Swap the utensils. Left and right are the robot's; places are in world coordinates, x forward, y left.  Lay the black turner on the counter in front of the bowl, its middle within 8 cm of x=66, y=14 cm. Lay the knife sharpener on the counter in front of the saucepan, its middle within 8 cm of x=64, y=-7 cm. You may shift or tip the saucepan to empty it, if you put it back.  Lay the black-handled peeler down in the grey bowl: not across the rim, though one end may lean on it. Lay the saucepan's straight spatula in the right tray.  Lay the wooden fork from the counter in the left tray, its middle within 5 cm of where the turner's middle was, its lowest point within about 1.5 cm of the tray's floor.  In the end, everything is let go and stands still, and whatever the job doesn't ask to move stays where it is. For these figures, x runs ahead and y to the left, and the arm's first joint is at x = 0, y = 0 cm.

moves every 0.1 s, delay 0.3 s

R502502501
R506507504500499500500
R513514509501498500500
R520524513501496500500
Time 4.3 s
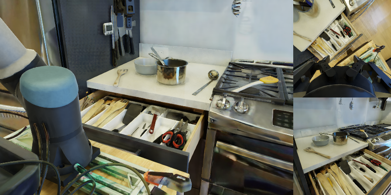C524 R482523442501600499538499408085

R526533516501496500500
R530542518501494500500
R533549519501494500500
R535556518501493500500
R535562516502493499500
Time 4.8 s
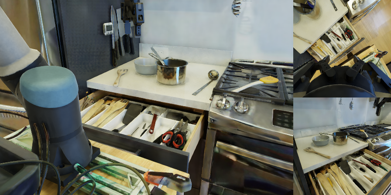C524 R488529446502600501542500409085

R533567513502491499500
R530570510502491499500
R527573507501490499500
R522575502502491499500
R517575498502490499500
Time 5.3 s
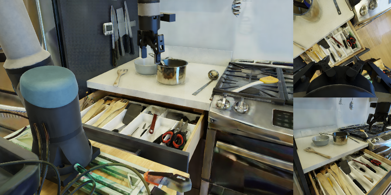C524 R506556455504600505553502415085

R511572494502490499500
R506569491501490498500
R501564487501491498500
R497560485501491498500
R493554484501491499500
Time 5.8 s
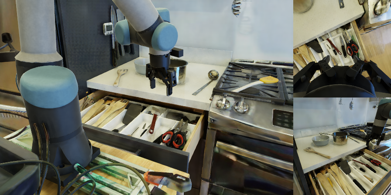C524 R515588456506599509565503424085

R489548484501491498500
R487541483501492498500
R486534484501493498500
R487528485501494499500
R487523487501495499500
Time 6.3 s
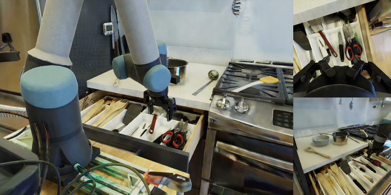C524 R514612450509599512576501435085

R488518488500496500500
R490513491500497500500
R493508494
R496504497
R497502498
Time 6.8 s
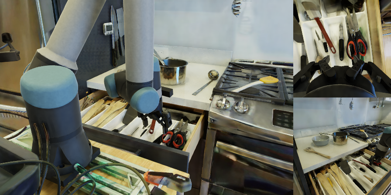C524 R509623445510598514581500441085

R497501498
R498501498
R498501498
R499501499
hold
hold
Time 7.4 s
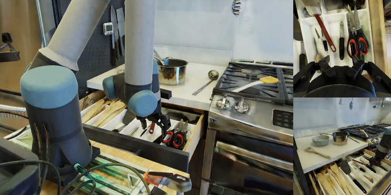C524 R508624444510598514582500442085

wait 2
R499504500499499498460
R498507500498499497460
R497510500497498496460
R498510500497498496462
R499511500497498495478
R500511500497498495487
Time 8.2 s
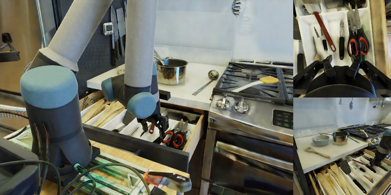C524 R508626444512598513582497443060

R500512501498499497500
R501513502
R502512502
R503510502
R503508502
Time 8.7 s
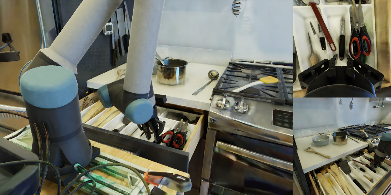C524 R507631443517598509583491445030

R503508502
R503507502
R503507502
R503505502
R502505502
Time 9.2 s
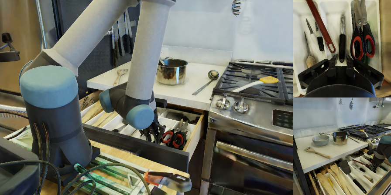C524 R508635444517598509583491445030

R502502501
R501501501
R501499501500500499470
R501499501500500499470
R501499501500500499472
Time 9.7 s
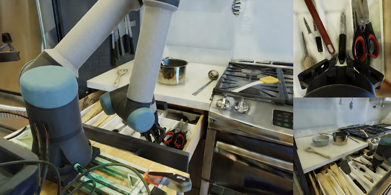C524 R508638444517598509583491445030

R501500501500500499476
R501500501500500499476
R500500500500500500476
R500490500
R501480500
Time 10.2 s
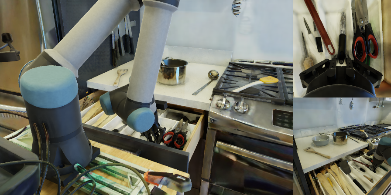C524 R508637444518598509583490445024

R501461501
R500450501
R489445507500505502490
R479449512500510504490
R466456520499515507490
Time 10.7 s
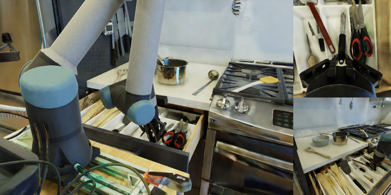C524 R508629444517598509583490445024

R462459523499517508490
R459461526500519509490
R459461525500519508490
R459461526500519508490
R459462526500519508490
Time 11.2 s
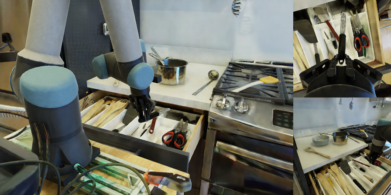C524 R496609451510599505572497431024

R459461526500519509490
R458462526500519509490
R458461527500519509490
R458461527500519509490
R458461527500519509490
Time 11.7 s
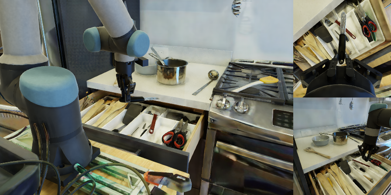C524 R477592462497600503548504413024

R458461526500519509490
R473475517500512505490
R489488508500505502490
hold
hold
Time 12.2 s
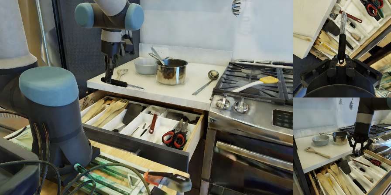C524 R459575473484599505520508402024

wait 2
R501498504
R503494512501501501490
R507490525501502501490
R511486539500503501490
R514483551500504501490
R515481561500505502490
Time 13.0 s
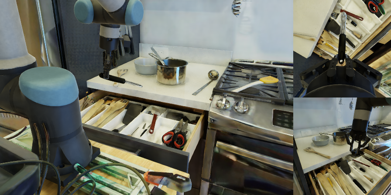C524 R458573477483598506517509402024

R515480570500506503490
R514481577500506503490
R512482581500506503490
R509485583500506503490
R505487584500506503490
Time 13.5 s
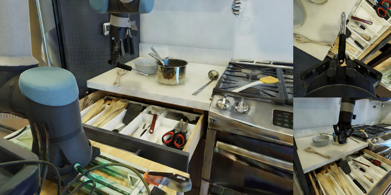C524 R465564502481598508510510401024

R502491583499507504490
R498494579499507504490
R495498574499506504490
R491501568500505503490
R490504561499505503490
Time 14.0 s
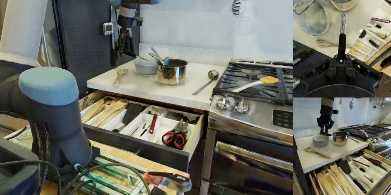C524 R468557540478597510500510401024

R488506552499505503490
R488506543499505503490
R489506534499504502490
R491506525499503502490
R494505515
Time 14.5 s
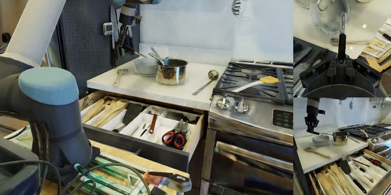C524 R466557566474596511492510401024

R496504506
R498503501
R498503500
R499502500
R499502500
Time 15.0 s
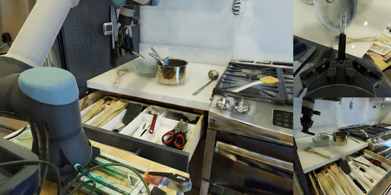C524 R462558577473595512487509401024

R499502500
R499502500
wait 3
R504505500
R508509501498501500490
R511513501
R512513501497502500490
R513512501
R514512501498502500490
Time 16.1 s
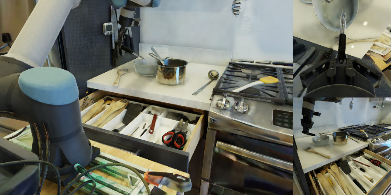C524 R463561577472595511487508401024

R514512501498501500490
R515512501498502500490
R515512502498502500490
R515512501498502500490
R514511501498501500490
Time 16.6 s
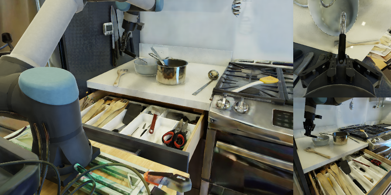C524 R468566577472596508485504401024

R515511501498501500490
R515511501498501500490
R515512501498502500490
R513510501
R512509501498501500490
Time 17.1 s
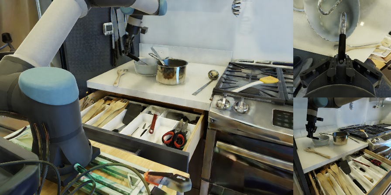C524 R473572578472596506483501401024

R510506501
R510506500498501500490
R509505500
R510506500
R509505500499501500490
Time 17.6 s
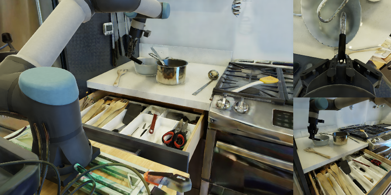C524 R476576578471596504482498402024

R509505501
R508505500
R507505500
R505503499
R503502499
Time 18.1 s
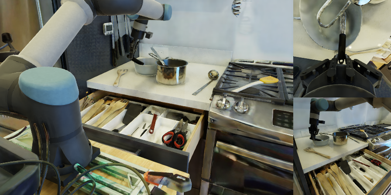C524 R479578579471596503480497402024

R503502499499501500514
R503502499499501500510
R502501499499500500510
hold
R505480495500503501500
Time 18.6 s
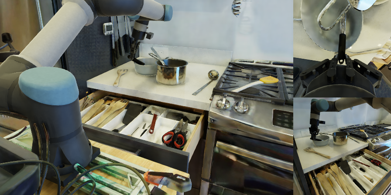C524 R480579579471596503480497402027

R510460490501506501500
R521449478503513503500
R529453470505517504500
R535457464506521505500
R535457464506521505500
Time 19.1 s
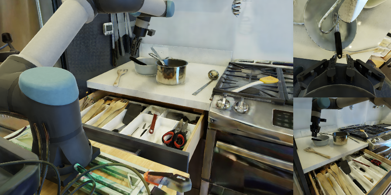C524 R482572576470595504475496403034

R535457464506521505514
R535457464506521505514
R522469477504513503513
R509483490502506501500
R500494500
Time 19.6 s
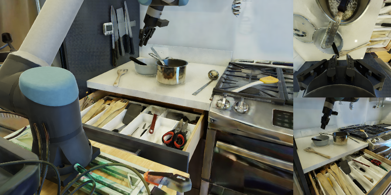C524 R497555561467592521447500415041

R500496501
R499496501
R499496501
R499497500
R499497500
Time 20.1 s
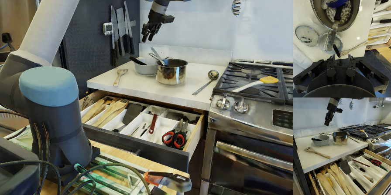C524 R502550556467591526440501420048

R499498500
hold
hold
hold
R504503502501503501500
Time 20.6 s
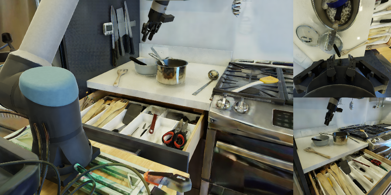C524 R501549556467591526440501420048

R515511507502510503500
R529521512504519505500
R539528513505525507500
R538528509505524507500
R528522505504518506500
R514514501502509503500
R505508499
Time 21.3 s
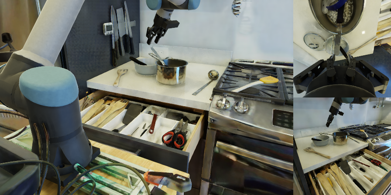C524 R511555560469587538424501436048

R502505498
R502504499
R502504499
R502503499
R502502499
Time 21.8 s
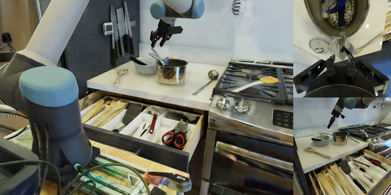C524 R515559561471585544417500445048

R501501500
hold
hold
hold
R497505502500498500500
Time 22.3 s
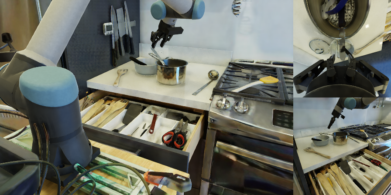C524 R516559561471585544416500445048

R495510503500497500500
R493512504500497500500
R493511505
R494509505
R495508505
R495507504
R495507504
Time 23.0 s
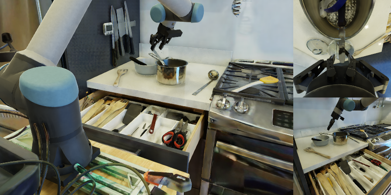C524 R515563562470585543418500443048

R496507504
R496507504
R496505503
R496504503
R497502502
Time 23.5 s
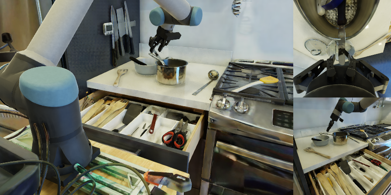C524 R513566564470585543418500443048

R498501502
R498500501500499500460
R498500501500499500460
R498500501500499500460
R498499501500500500469
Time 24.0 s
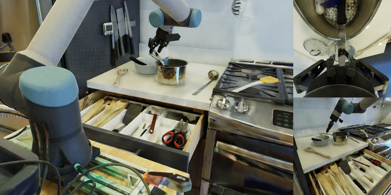C524 R513568564470585543418500443047

R499499501500500500475
R499499501500500500475
R500494499502500501475
R501489498505500503490
R502484498507500505490
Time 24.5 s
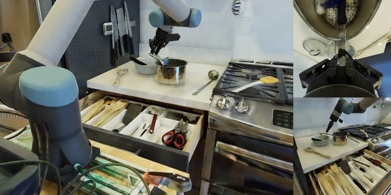C524 R513568565469585543418500442025

R503482498508500505490
R502480499508500506490
R501479499509500506490
R501477500510500506490
R501478500510500506490
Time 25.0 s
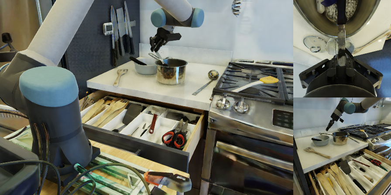C524 R512563564464579549418499442025

R501477500510500507490
R501477500511500507490
R502475499512501507490
R502475500513501508490
R497468506503501502490
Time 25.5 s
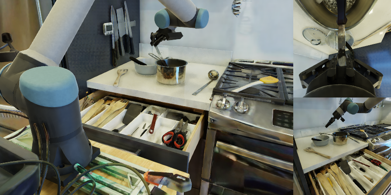C524 R512556565457569559419499442025

R492463513494500496490
R491464514485500489490
R494470510484500488490
R497477503483500487490
R499480500483500487490
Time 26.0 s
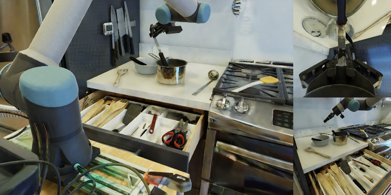C524 R510543568455563563419499442025

R499479488489494488490
R498477480495487489490
R497475471500481491490
R498474469501481491490
R499473467501481490490
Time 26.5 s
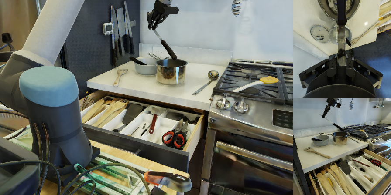C524 R509534568467583544421501439025

R499473466501481490490
R499473466501480490490
R500473466501480491490
R501482478501487494490
R502490489500495497490
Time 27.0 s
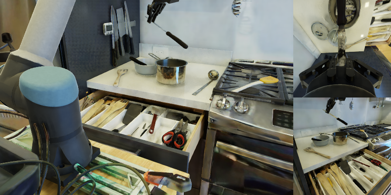C524 R507524554467588534444511418025

R502496498
R502497498
R501497498
R501497499
R501497499
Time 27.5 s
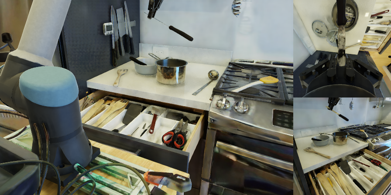C524 R507519548468590530457514411025

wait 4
R501501499
R505504495501498499490
R510510490502496497490
R515516485502494495490
R519521480503492494490
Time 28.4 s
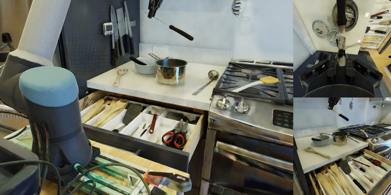C524 R507518547468590530457515411025

R523526474503490493490
R526531467504488492490
R527535461503487490490
R527538456503486489490
R526541451503484488490
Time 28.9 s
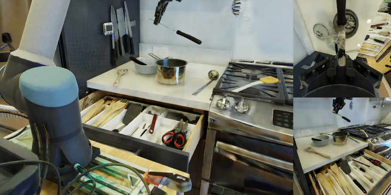C524 R515527539472591531469522407025

R524544445503483488490
R520546440503482488490
R516548435502481488490
R511548432501480487490
R506548429500479487490
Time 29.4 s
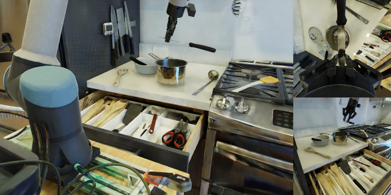C524 R526545517481594530496529404025

R500547428500479487490
R494547428499479488490
R488545428498479488490
R482543429497479489490
R477540431497479490490
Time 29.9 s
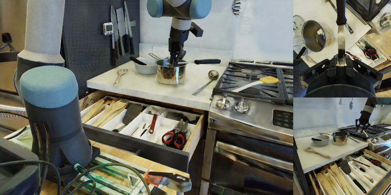C524 R530566486491596526531528409025

R473537434497480491490
R470534438496481491490
R467531443496482492490
R466528449496483493490
R466524454496484494490
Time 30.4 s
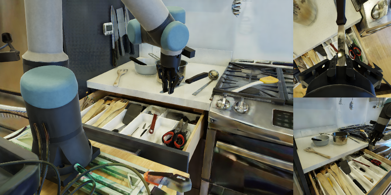C524 R520584455499598521562517423025

R467521460496486495490
R469517466496487496490
R473514472497489497490
R477511478497491497490
R483509484498494498490
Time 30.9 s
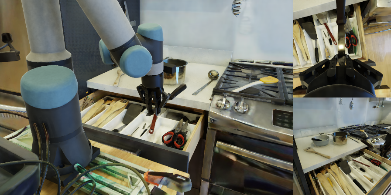C524 R506596434505599515580505440025

R489505490498497499490
R495502495
R498501499
hold
R498501500
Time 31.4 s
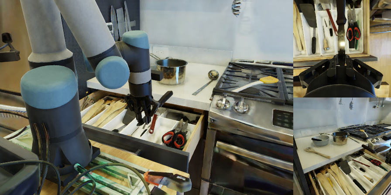C524 R498600426507599512586500449025

hold
hold
hold
hold
hold
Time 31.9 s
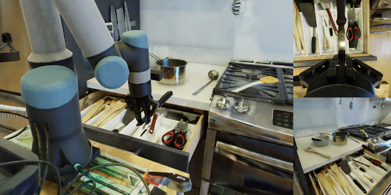C524 R497600426507599512586500449025

R500506501495499503490
R501512503489499507490
R502516504484500509490
R503515504484500509490
R504514505488500507490
R504514507492500505490
R505514508497500502490
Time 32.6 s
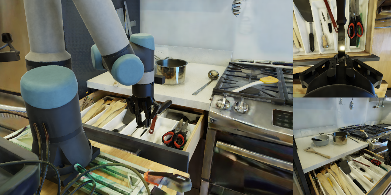C524 R497604426499600498586500450025

R505513509500500500490
R507513510
R506512511502500499490
R507513510502500498490
R506513509503500498490
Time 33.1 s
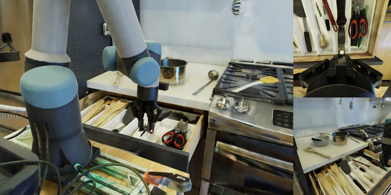C524 R499610429494599490587500450025

R505515508503501498490
R503515507504500498490
R503516506505500497490
R503516504506500497490
R502516503505501497490
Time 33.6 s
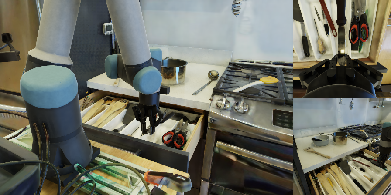C524 R501615433496600493587500450025

R502516503505500498490
R502517503505500498490
R502517503506500498490
R501517502505501497490
R501516502505500497490
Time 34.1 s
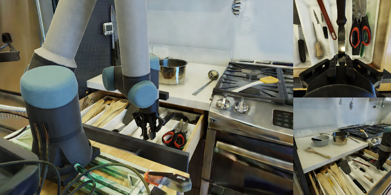C524 R503623435501600501587500450025

R501517501505500497490
R501517501505500498490
R500515500504500498490
R500513500503500498490
R500511500
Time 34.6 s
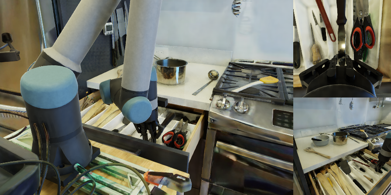C524 R503630436506599509587500450025

R500510500502501499490
R500509499502501500490
R500508499503500499490
R500507499
R500506500
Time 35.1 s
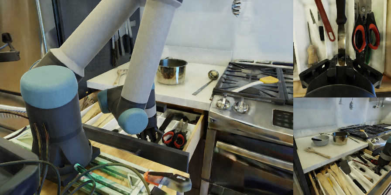C524 R503635436508599513586499450025

R500503500
hold
R501500500501501500514
R501500500501501500506
R500500500501501500506
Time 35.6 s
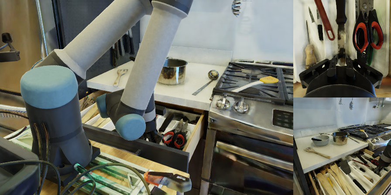C524 R503638436509598515587500450025

hold
R500477499
R499454499
R494437504496500500500
R487441510493501500500
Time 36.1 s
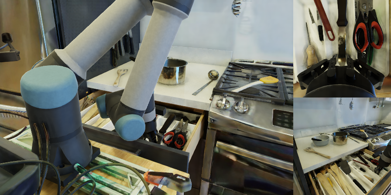C524 R503637436509598516586500449031

R475449522486503500500
R467456529482505500500
R476473523486503499500
R491487510494501499500
R502499501
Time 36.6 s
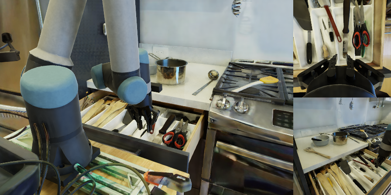C524 R497614440508600504585495448031

R502500501
hold
hold
hold
hold
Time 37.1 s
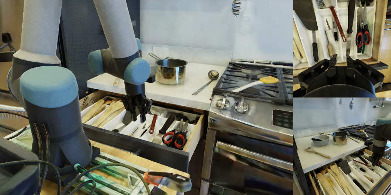C524 R493609444509600495584490447031

R495502507
R482508525
R463517546
R444525560
R432529560499500500500
R432528550
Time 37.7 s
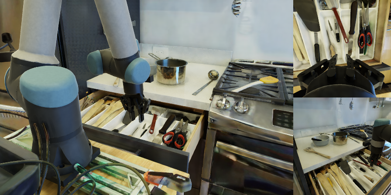C524 R491610447509600496584490447031

R449521532
R475510514
R493503503
hold
hold
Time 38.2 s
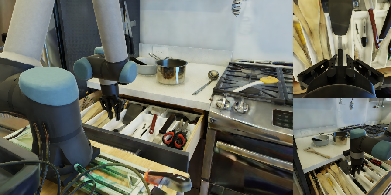C524 R464622471509599495584490447031

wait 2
R501505499502501504500
R503509497505501509500
R504513496508501512500
R504514496508501513500
R504514496508501512500
R505514496508501513500
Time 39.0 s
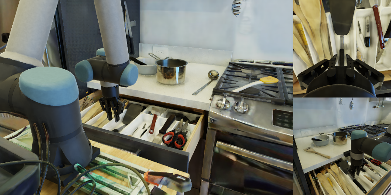C524 R464624471502600499584497446031

R503514497506501510500
R502515498504501507500
R499513499502500503500
R500510499
R499508500
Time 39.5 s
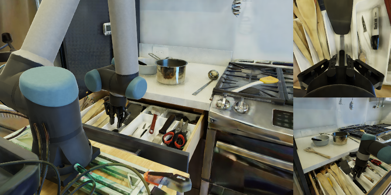C524 R465630470485598510582518446031

R499508500
R499507501
R499506501
R499505501
R499505501
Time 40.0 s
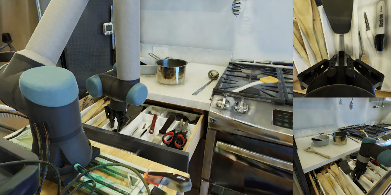C524 R465634469483598512582521446031

R502502500497498495500
R505500498494496490500
R500500500500500500500
R500500500
R497499500504503507500
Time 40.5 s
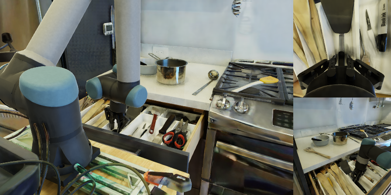C524 R465636469484598511582520446031

hold
hold
hold
hold
R502499500498499497500
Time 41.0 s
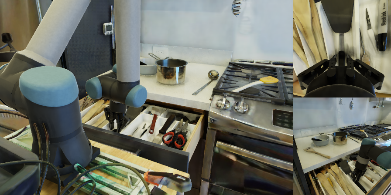C524 R465636469483598511582520446031

R503499500497498495500
R504499500496497493500
R503499500496498494500
R502499500496498494500
R502499500496498494500
R503499499497497493500
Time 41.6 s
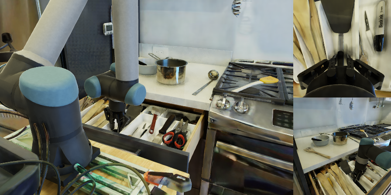C524 R466636469489599507584513447031

R503498500497497493500
R503498500497498494500
R501499501498499497500
R499500501
R499501502
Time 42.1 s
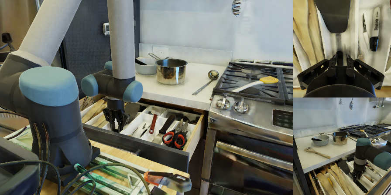C524 R467636468498600501587503450031

R499502501
R500503501
R499503500
R499504500
R499504500
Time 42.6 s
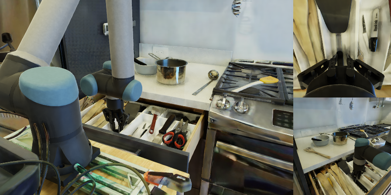C524 R467636469500600500587500451031

R499504499
R499504499
R499503499
R499503499
R499502500
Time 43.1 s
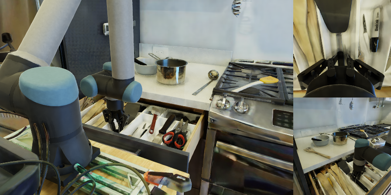C524 R467637469500600500587500451031

R499502500
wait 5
R499498499
R500494499
R498490501500495501500
R497489502501490502500
R497493502501492502500
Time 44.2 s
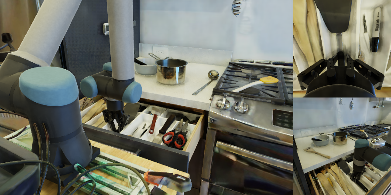C524 R467637469500600500587500451031

R499497500500496501500
hold
hold
hold
hold
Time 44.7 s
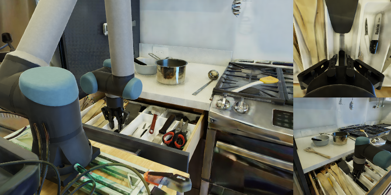C524 R466634469499600501591502458031

R500502501
R500504501500501500500
R500507501
R500507500
R500507500
R500506500
R501506500
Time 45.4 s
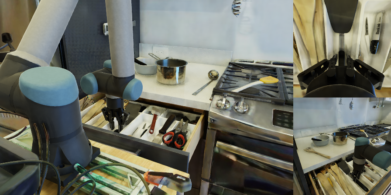C524 R466635469499600500591501458031

R501505500
R500503500
hold
R500501500500501500469
R500501499500501500469
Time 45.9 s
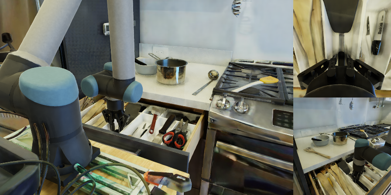C524 R466637469499600500591501458031

R500501499500501500470
R500501499500500500475
R500501499500500500475
R500501499500500500475
R500489499496500502490
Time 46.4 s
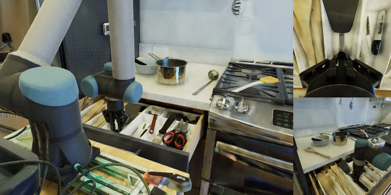C524 R467637469499600500590501457025

R499478498492500504490
R499467497488500506490
R498465497487500506490
R498459495484500507490
R496455493482500508490
R491452482484500507490
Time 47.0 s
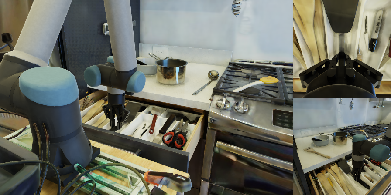C524 R466630468493599490590502457025

R486453472488500506490
R487453472499500500490
R491453480508500496490
R493456495513503493490
R494460504513507493490
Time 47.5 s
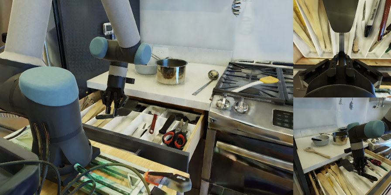C524 R463612462483593468590501456025

R491467517508514494490
R489472524504519495490
R487475530500522497490
R488475530500522498490
R487474530501522498490
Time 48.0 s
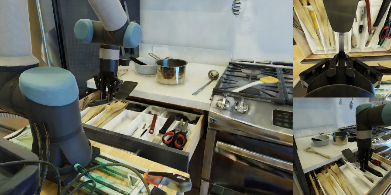C524 R459593460489598483585500447025

R487474531501522497490
R487474531501522497490
R488474531500522497490
R487474530500523497490
R487474531500523497490
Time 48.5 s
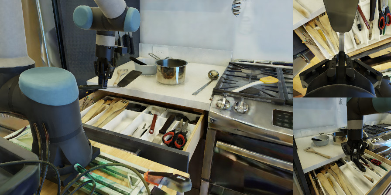C524 R454582474488598488562498421025

R487475530501522497490
R487475531501522498490
R487475530500522497490
R487475531500522498490
R487476530500522497490
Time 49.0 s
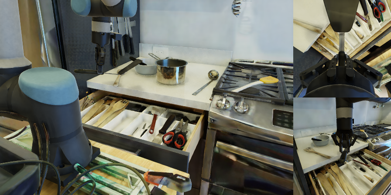C524 R449572486489599492533496406025

R487476530501522497490
R491484519500514498490
R496493508500506499490
hold
hold
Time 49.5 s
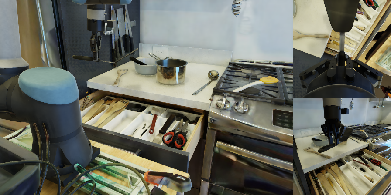C524 R443560501491600496496496400025

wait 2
R504502505500502500490
R516508520500510499490
R535518539500520497490
R553530555500530496490
R567540562500535495490
R575548563501539495490
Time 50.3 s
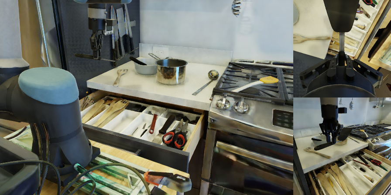C524 R446561506492600497487496401025

R577553558501538495490
R572552548501535496490
R559545536501528497490
R539530521501519498490
R519514509501509499490
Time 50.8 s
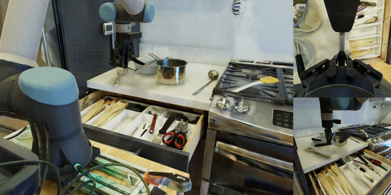C524 R475580532498600500437499422025

R507504502
R503500501
R502500500
hold
hold
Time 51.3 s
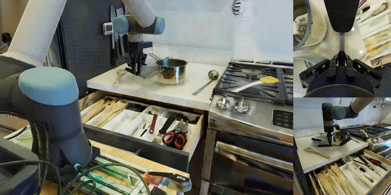C524 R488590539501600501422501437025

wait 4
R500505500
R500510500
R500513500
R500513500
R500512499
R500511499
R499509499
R499509499
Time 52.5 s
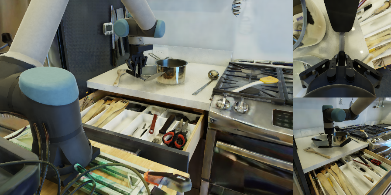C524 R488593540501600502422502437025

R499508499
R499508499
R499507499
R499507499
R499505499
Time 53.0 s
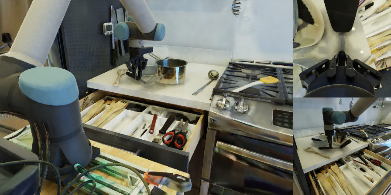C524 R488596540501600502422502437025

R499503499
R499502499499500500514
R499502499499500500512
R499501499499500500512
R499500500500500500506
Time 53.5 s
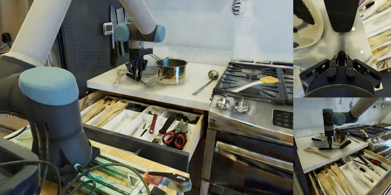C524 R488598540501600502422502437025

R499480500
R499460500
R499443500500507500500
R499442501500514500500
R499441501500519500500
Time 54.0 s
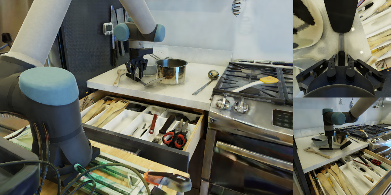C524 R488598539501600501422501438037

R500440501501519500500
R500439501501519500500
R500439501501519500500
R500460501500512499500
R500480501501505499500
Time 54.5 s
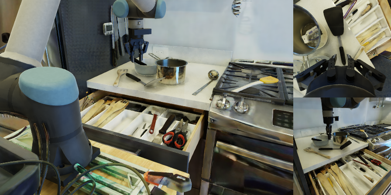C524 R488574539501600500411500454037

R500496501
R500496501
R500496500
R500496500
R500497500
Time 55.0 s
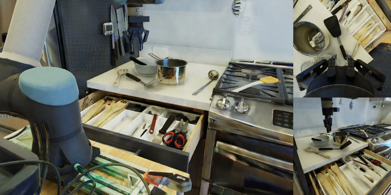C524 R488559539501600500405501469037

hold
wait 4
R506502502500503500500
R523506504500512501500
R547513507500523501500
R569521507499533501500
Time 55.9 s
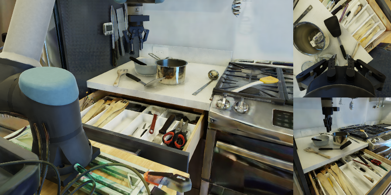C524 R488558539501600501405502469037

R581527506499538501500
R585530502499540501500
R581529497500538501500
R567526495499532501500
R545519495499521501500
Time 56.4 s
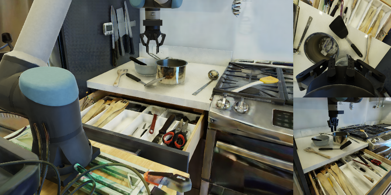C524 R513565542501600500400501510037

R521511498499510500500
R506506498
R501504499
R500504499
R500503500
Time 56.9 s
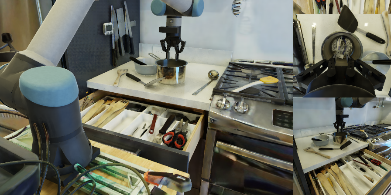C524 R535572541500600500410500544037

R500503500
R500503500
R500502500
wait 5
R500506497499501499500
R500510495498502497500
R500514493498503496500
R499514494498503495500
R498515494498503496500
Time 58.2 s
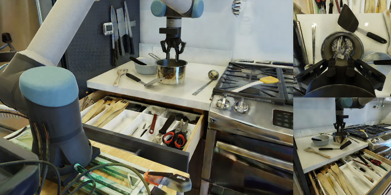C524 R535574540501600499411501546037

R498513494497503495500
R499514494497503496500
R499515495497504495500
R499516496499503497500
R499515496499502498500
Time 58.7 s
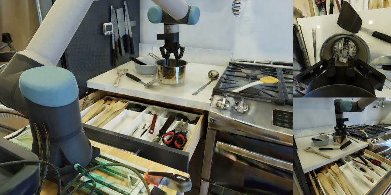C524 R535580537508600495414509550037

R500515497
R501516497
R501517498
R501517498
R502516498
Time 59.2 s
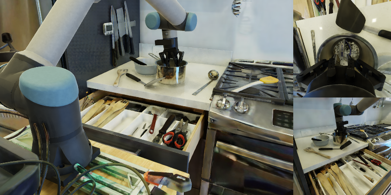C524 R535586536512599493416514553037

R502516498
R502514498
R502512498
R502509498
R502509498
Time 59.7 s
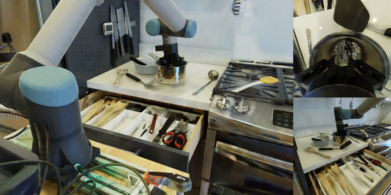C524 R536593535512599493416514553037

R501508498
R501508498
R501506498
R502506498
R501504498
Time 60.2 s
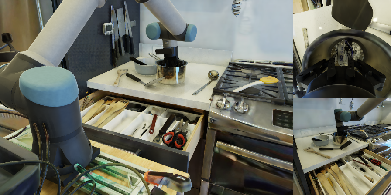C524 R536597535512599493416514553037

R501503499
R501501499500500500463
R501500499500500500463
R501500499500500500465
R500500499500500500478
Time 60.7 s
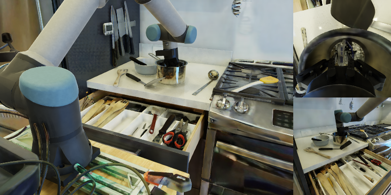C524 R536598535512599492416514553036

R500500499500500500477
R500499499500500500477
R500487501
R500474503
R501457504
R501448504
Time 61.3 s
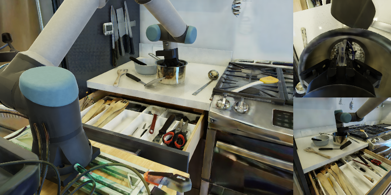C524 R537598535512599493416514553023

R500440503
R500437502
R501440492502504501490
R502444482504508502490
R504452467506513504490
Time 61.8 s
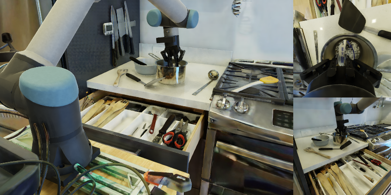C524 R537580535511599492416514553023

R505456459507516505490
R504473470504512504490
R501486487502506502490
R500496500
R499497501
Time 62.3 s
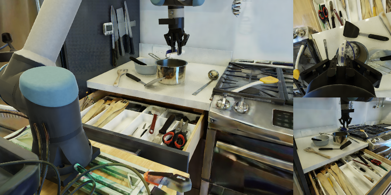C524 R538559524505600497425506566023

R500497501
R500497501
R500497501
R500497501
hold
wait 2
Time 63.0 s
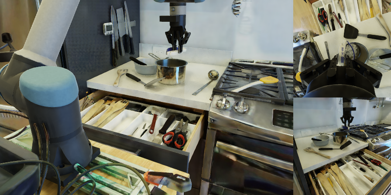C524 R538558522504600497427505568023

hold
R502505493501502500490
R506518477503507502490
R510532456505513505490
R509541443506517506490
R505539442505517506490
R501529457504512504490
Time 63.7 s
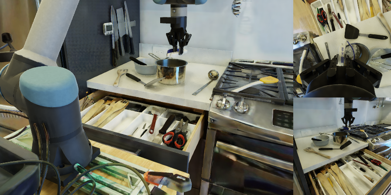C524 R539561518502600499430502571023

R500514478502506502490
R500505494
hold
hold
hold
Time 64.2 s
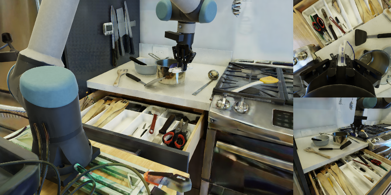C524 R541573499496600506444493583023

hold
R500507499
R500512499
R500517499
R500518499
R500519499
R500519499
R500520499
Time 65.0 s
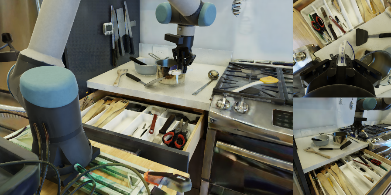C524 R541576499497600506444493583023

R499520499
R499520499
R499519499
R499519499
R499519499
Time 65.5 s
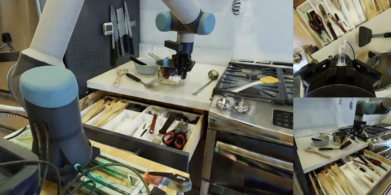C524 R541583500497600506444493583023

R499520499
R499520499
R499518498
R499515498
R499513499
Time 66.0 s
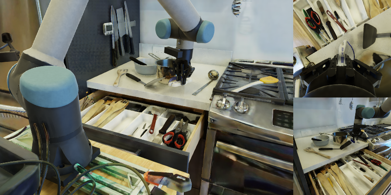C524 R541590500497600506444493583023

R499512499
R499511499
R499510498
R499509499
R499509499
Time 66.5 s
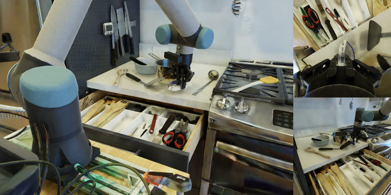C524 R541595500497600506444493583023

R499507499
R499505499
R499503499499500501515
R499503499499500501515
R499502499500500501515
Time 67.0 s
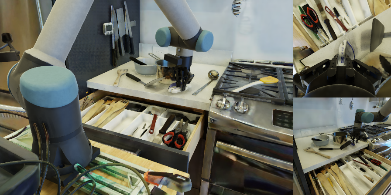C524 R541597500497600506445493583023

R500501500500500500509
R499483499
R498464498
R486455496500494500500
R476458496500488499500
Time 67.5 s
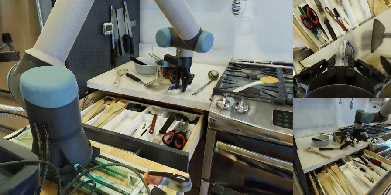C524 R541598499496600506445493583038

R465464495500483499500
R462465494500483498500
R460467493500483499500
R460467493500482498500
R474478496500488499500
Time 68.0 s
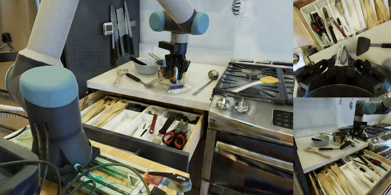C524 R534583497496600505435494576038

R488489498500494499500
R499498500
hold
hold
hold
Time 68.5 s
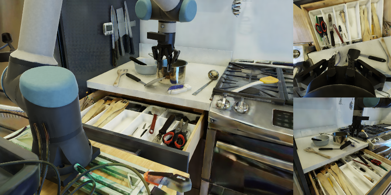C524 R521572495497600504421495561038

hold
R494501508500498500500
R479506530499492500500
R455515559499483499500
R429524583499474499500
R406532592499470498500
R391536590499468498500
R387537577499471498500
R400533558499475498500
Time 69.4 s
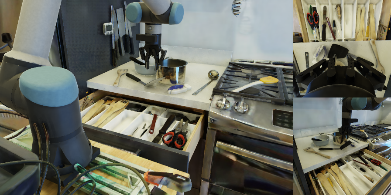C524 R503578516497600502409497542038

R431524535499484499500
R468512515499492499500
R492505504
hold
hold
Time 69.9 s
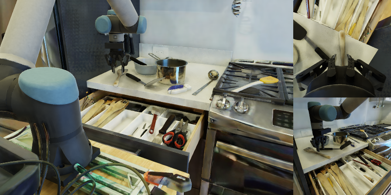C524 R462591544500600500400500506038

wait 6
R501504499
R502509497
R502513497
R503514497
R502512497
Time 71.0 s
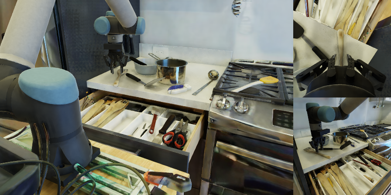C524 R461592544500600500400500505038

R502510497
R502508497
R502509498
R502508498
R501508498
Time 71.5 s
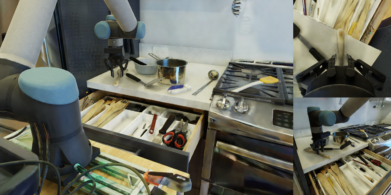C524 R461597544500600500400500505038

R501507498
R501506498
R501504498
R501502498
R501502498500500500462
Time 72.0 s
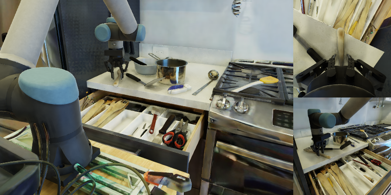C524 R461599544500600500400500504038

R501501498500500500462
R501501499500500500464
R501499500500500500479
R501500500500500500479
R501499500500500500479
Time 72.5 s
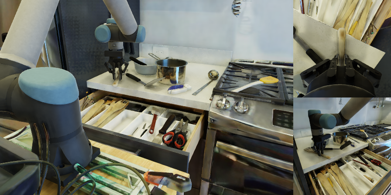C524 R461600543500600500400500504021

R496491491
R492482483
R489474476
R488472478
R488464478
R488457479
R488450480
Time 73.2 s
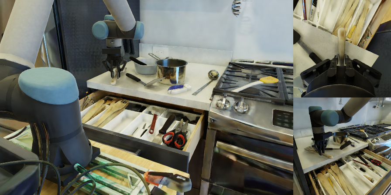C524 R459595537500600499400500505021

R488448481
R492465488
R495482494
R498498500
R498498500
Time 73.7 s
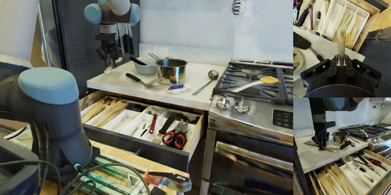C524 R455576528500600499400500505021

R498498500
R498498500
R499498500
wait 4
R501502498
R506507489501502500490
R512514477502505500490
R519520463503508500490
R521524452503510500490
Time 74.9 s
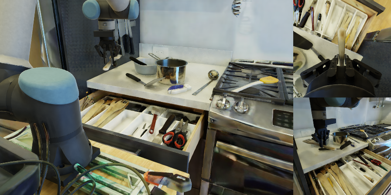C524 R454574527500600500400500505021

R522528440504511499490
R519529432504513499490
R515530425504513499490
R510527423504514499490
R504525422505513499490
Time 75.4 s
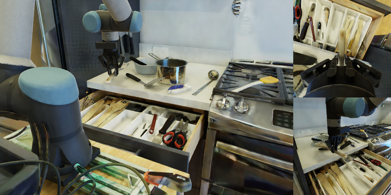C524 R461584507501600504402500517021

R499521426505513499490
R495518432504511499490
R493514443503509499490
R493510456502507499490
R496506474501505500490
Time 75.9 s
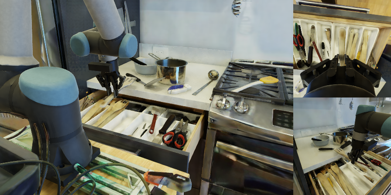C524 R464596473504599510407500537021

R499502489
R501500498
hold
hold
hold
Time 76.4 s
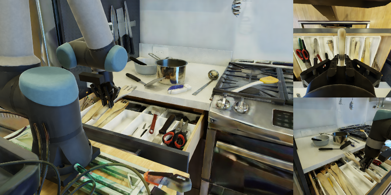C524 R461599458506599512410500544021

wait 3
R500506501495500502490
R500511502491500505490
R501515504487500506490
R501515504487500507490
R502515506486499506490
R502514506487499506490
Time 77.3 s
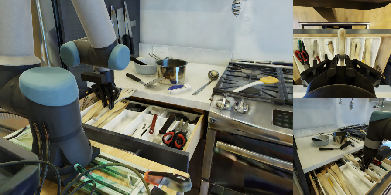C524 R461602458502600505411500545021

R503513508492499503490
R504512509
R504511511501500500490
R505510512
R505510512502500499490
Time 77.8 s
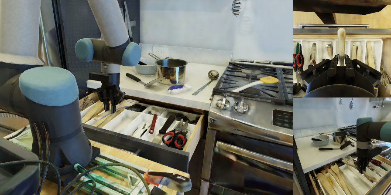C524 R462607460494599488410500544021

R506511512
R505512510502500498490
R504512510502500499490
R503513508504499498490
R503514508505499498490
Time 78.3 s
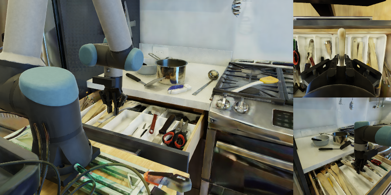C524 R465613465495599490410500545021

R503515506506499497490
R502516505506500497490
R501516503506500497490
R501516502506500497490
R501516502505500497490
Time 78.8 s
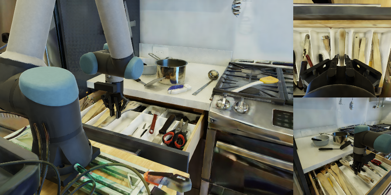C524 R466619469498600497410500544021

R501517502505500497490
R500517501505500497490
R499516500506500497490
R499514500505499498490
R500512500503499499490
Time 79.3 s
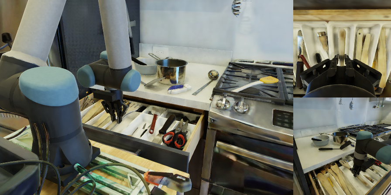C524 R467626470503600505410500545021

R500510500502500499490
R499509499502500499490
R499508499503500499490
R499508499502499499490
R499506499502500499490
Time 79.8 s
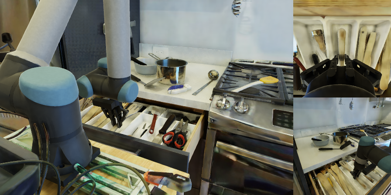C524 R467631471506599512410500544021

R499505499
R499503499
R500502499
R500501500500500499514
R500501500500500499510
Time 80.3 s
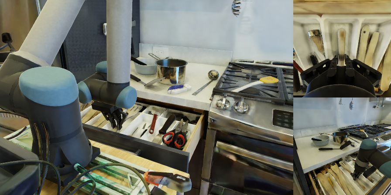C524 R467634470507599515410500544021

R500500500500500500510
hold
R498476497
R496453494
R497433495501500499517
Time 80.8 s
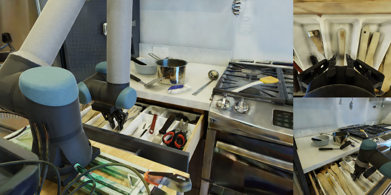C524 R467634470507599515411500545031

R500433499501500499517
R502433503500500499535
R502433504500500500522
R502433504500500500536
R502432504501500500523
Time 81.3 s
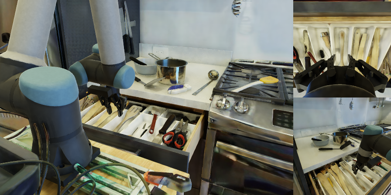C524 R466612469508599515410500545047

R501456503501499500518
R501479502501499500506
hold
hold
hold
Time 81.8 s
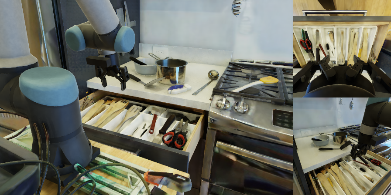C524 R467587470507599515410500544085

hold
hold
hold
hold
hold
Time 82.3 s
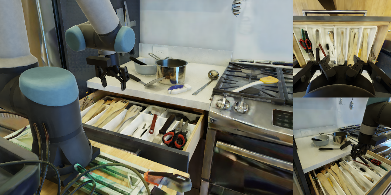C524 R467587470507599515410500544085

hold
hold
hold
hold
hold
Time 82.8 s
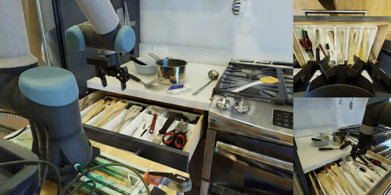C524 R467586470507599515410500544085

hold
hold
hold
hold
hold
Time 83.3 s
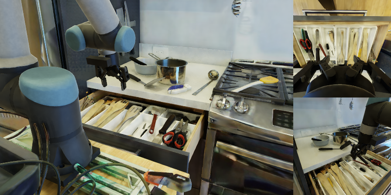C524 R467586470507599516410500544085

done
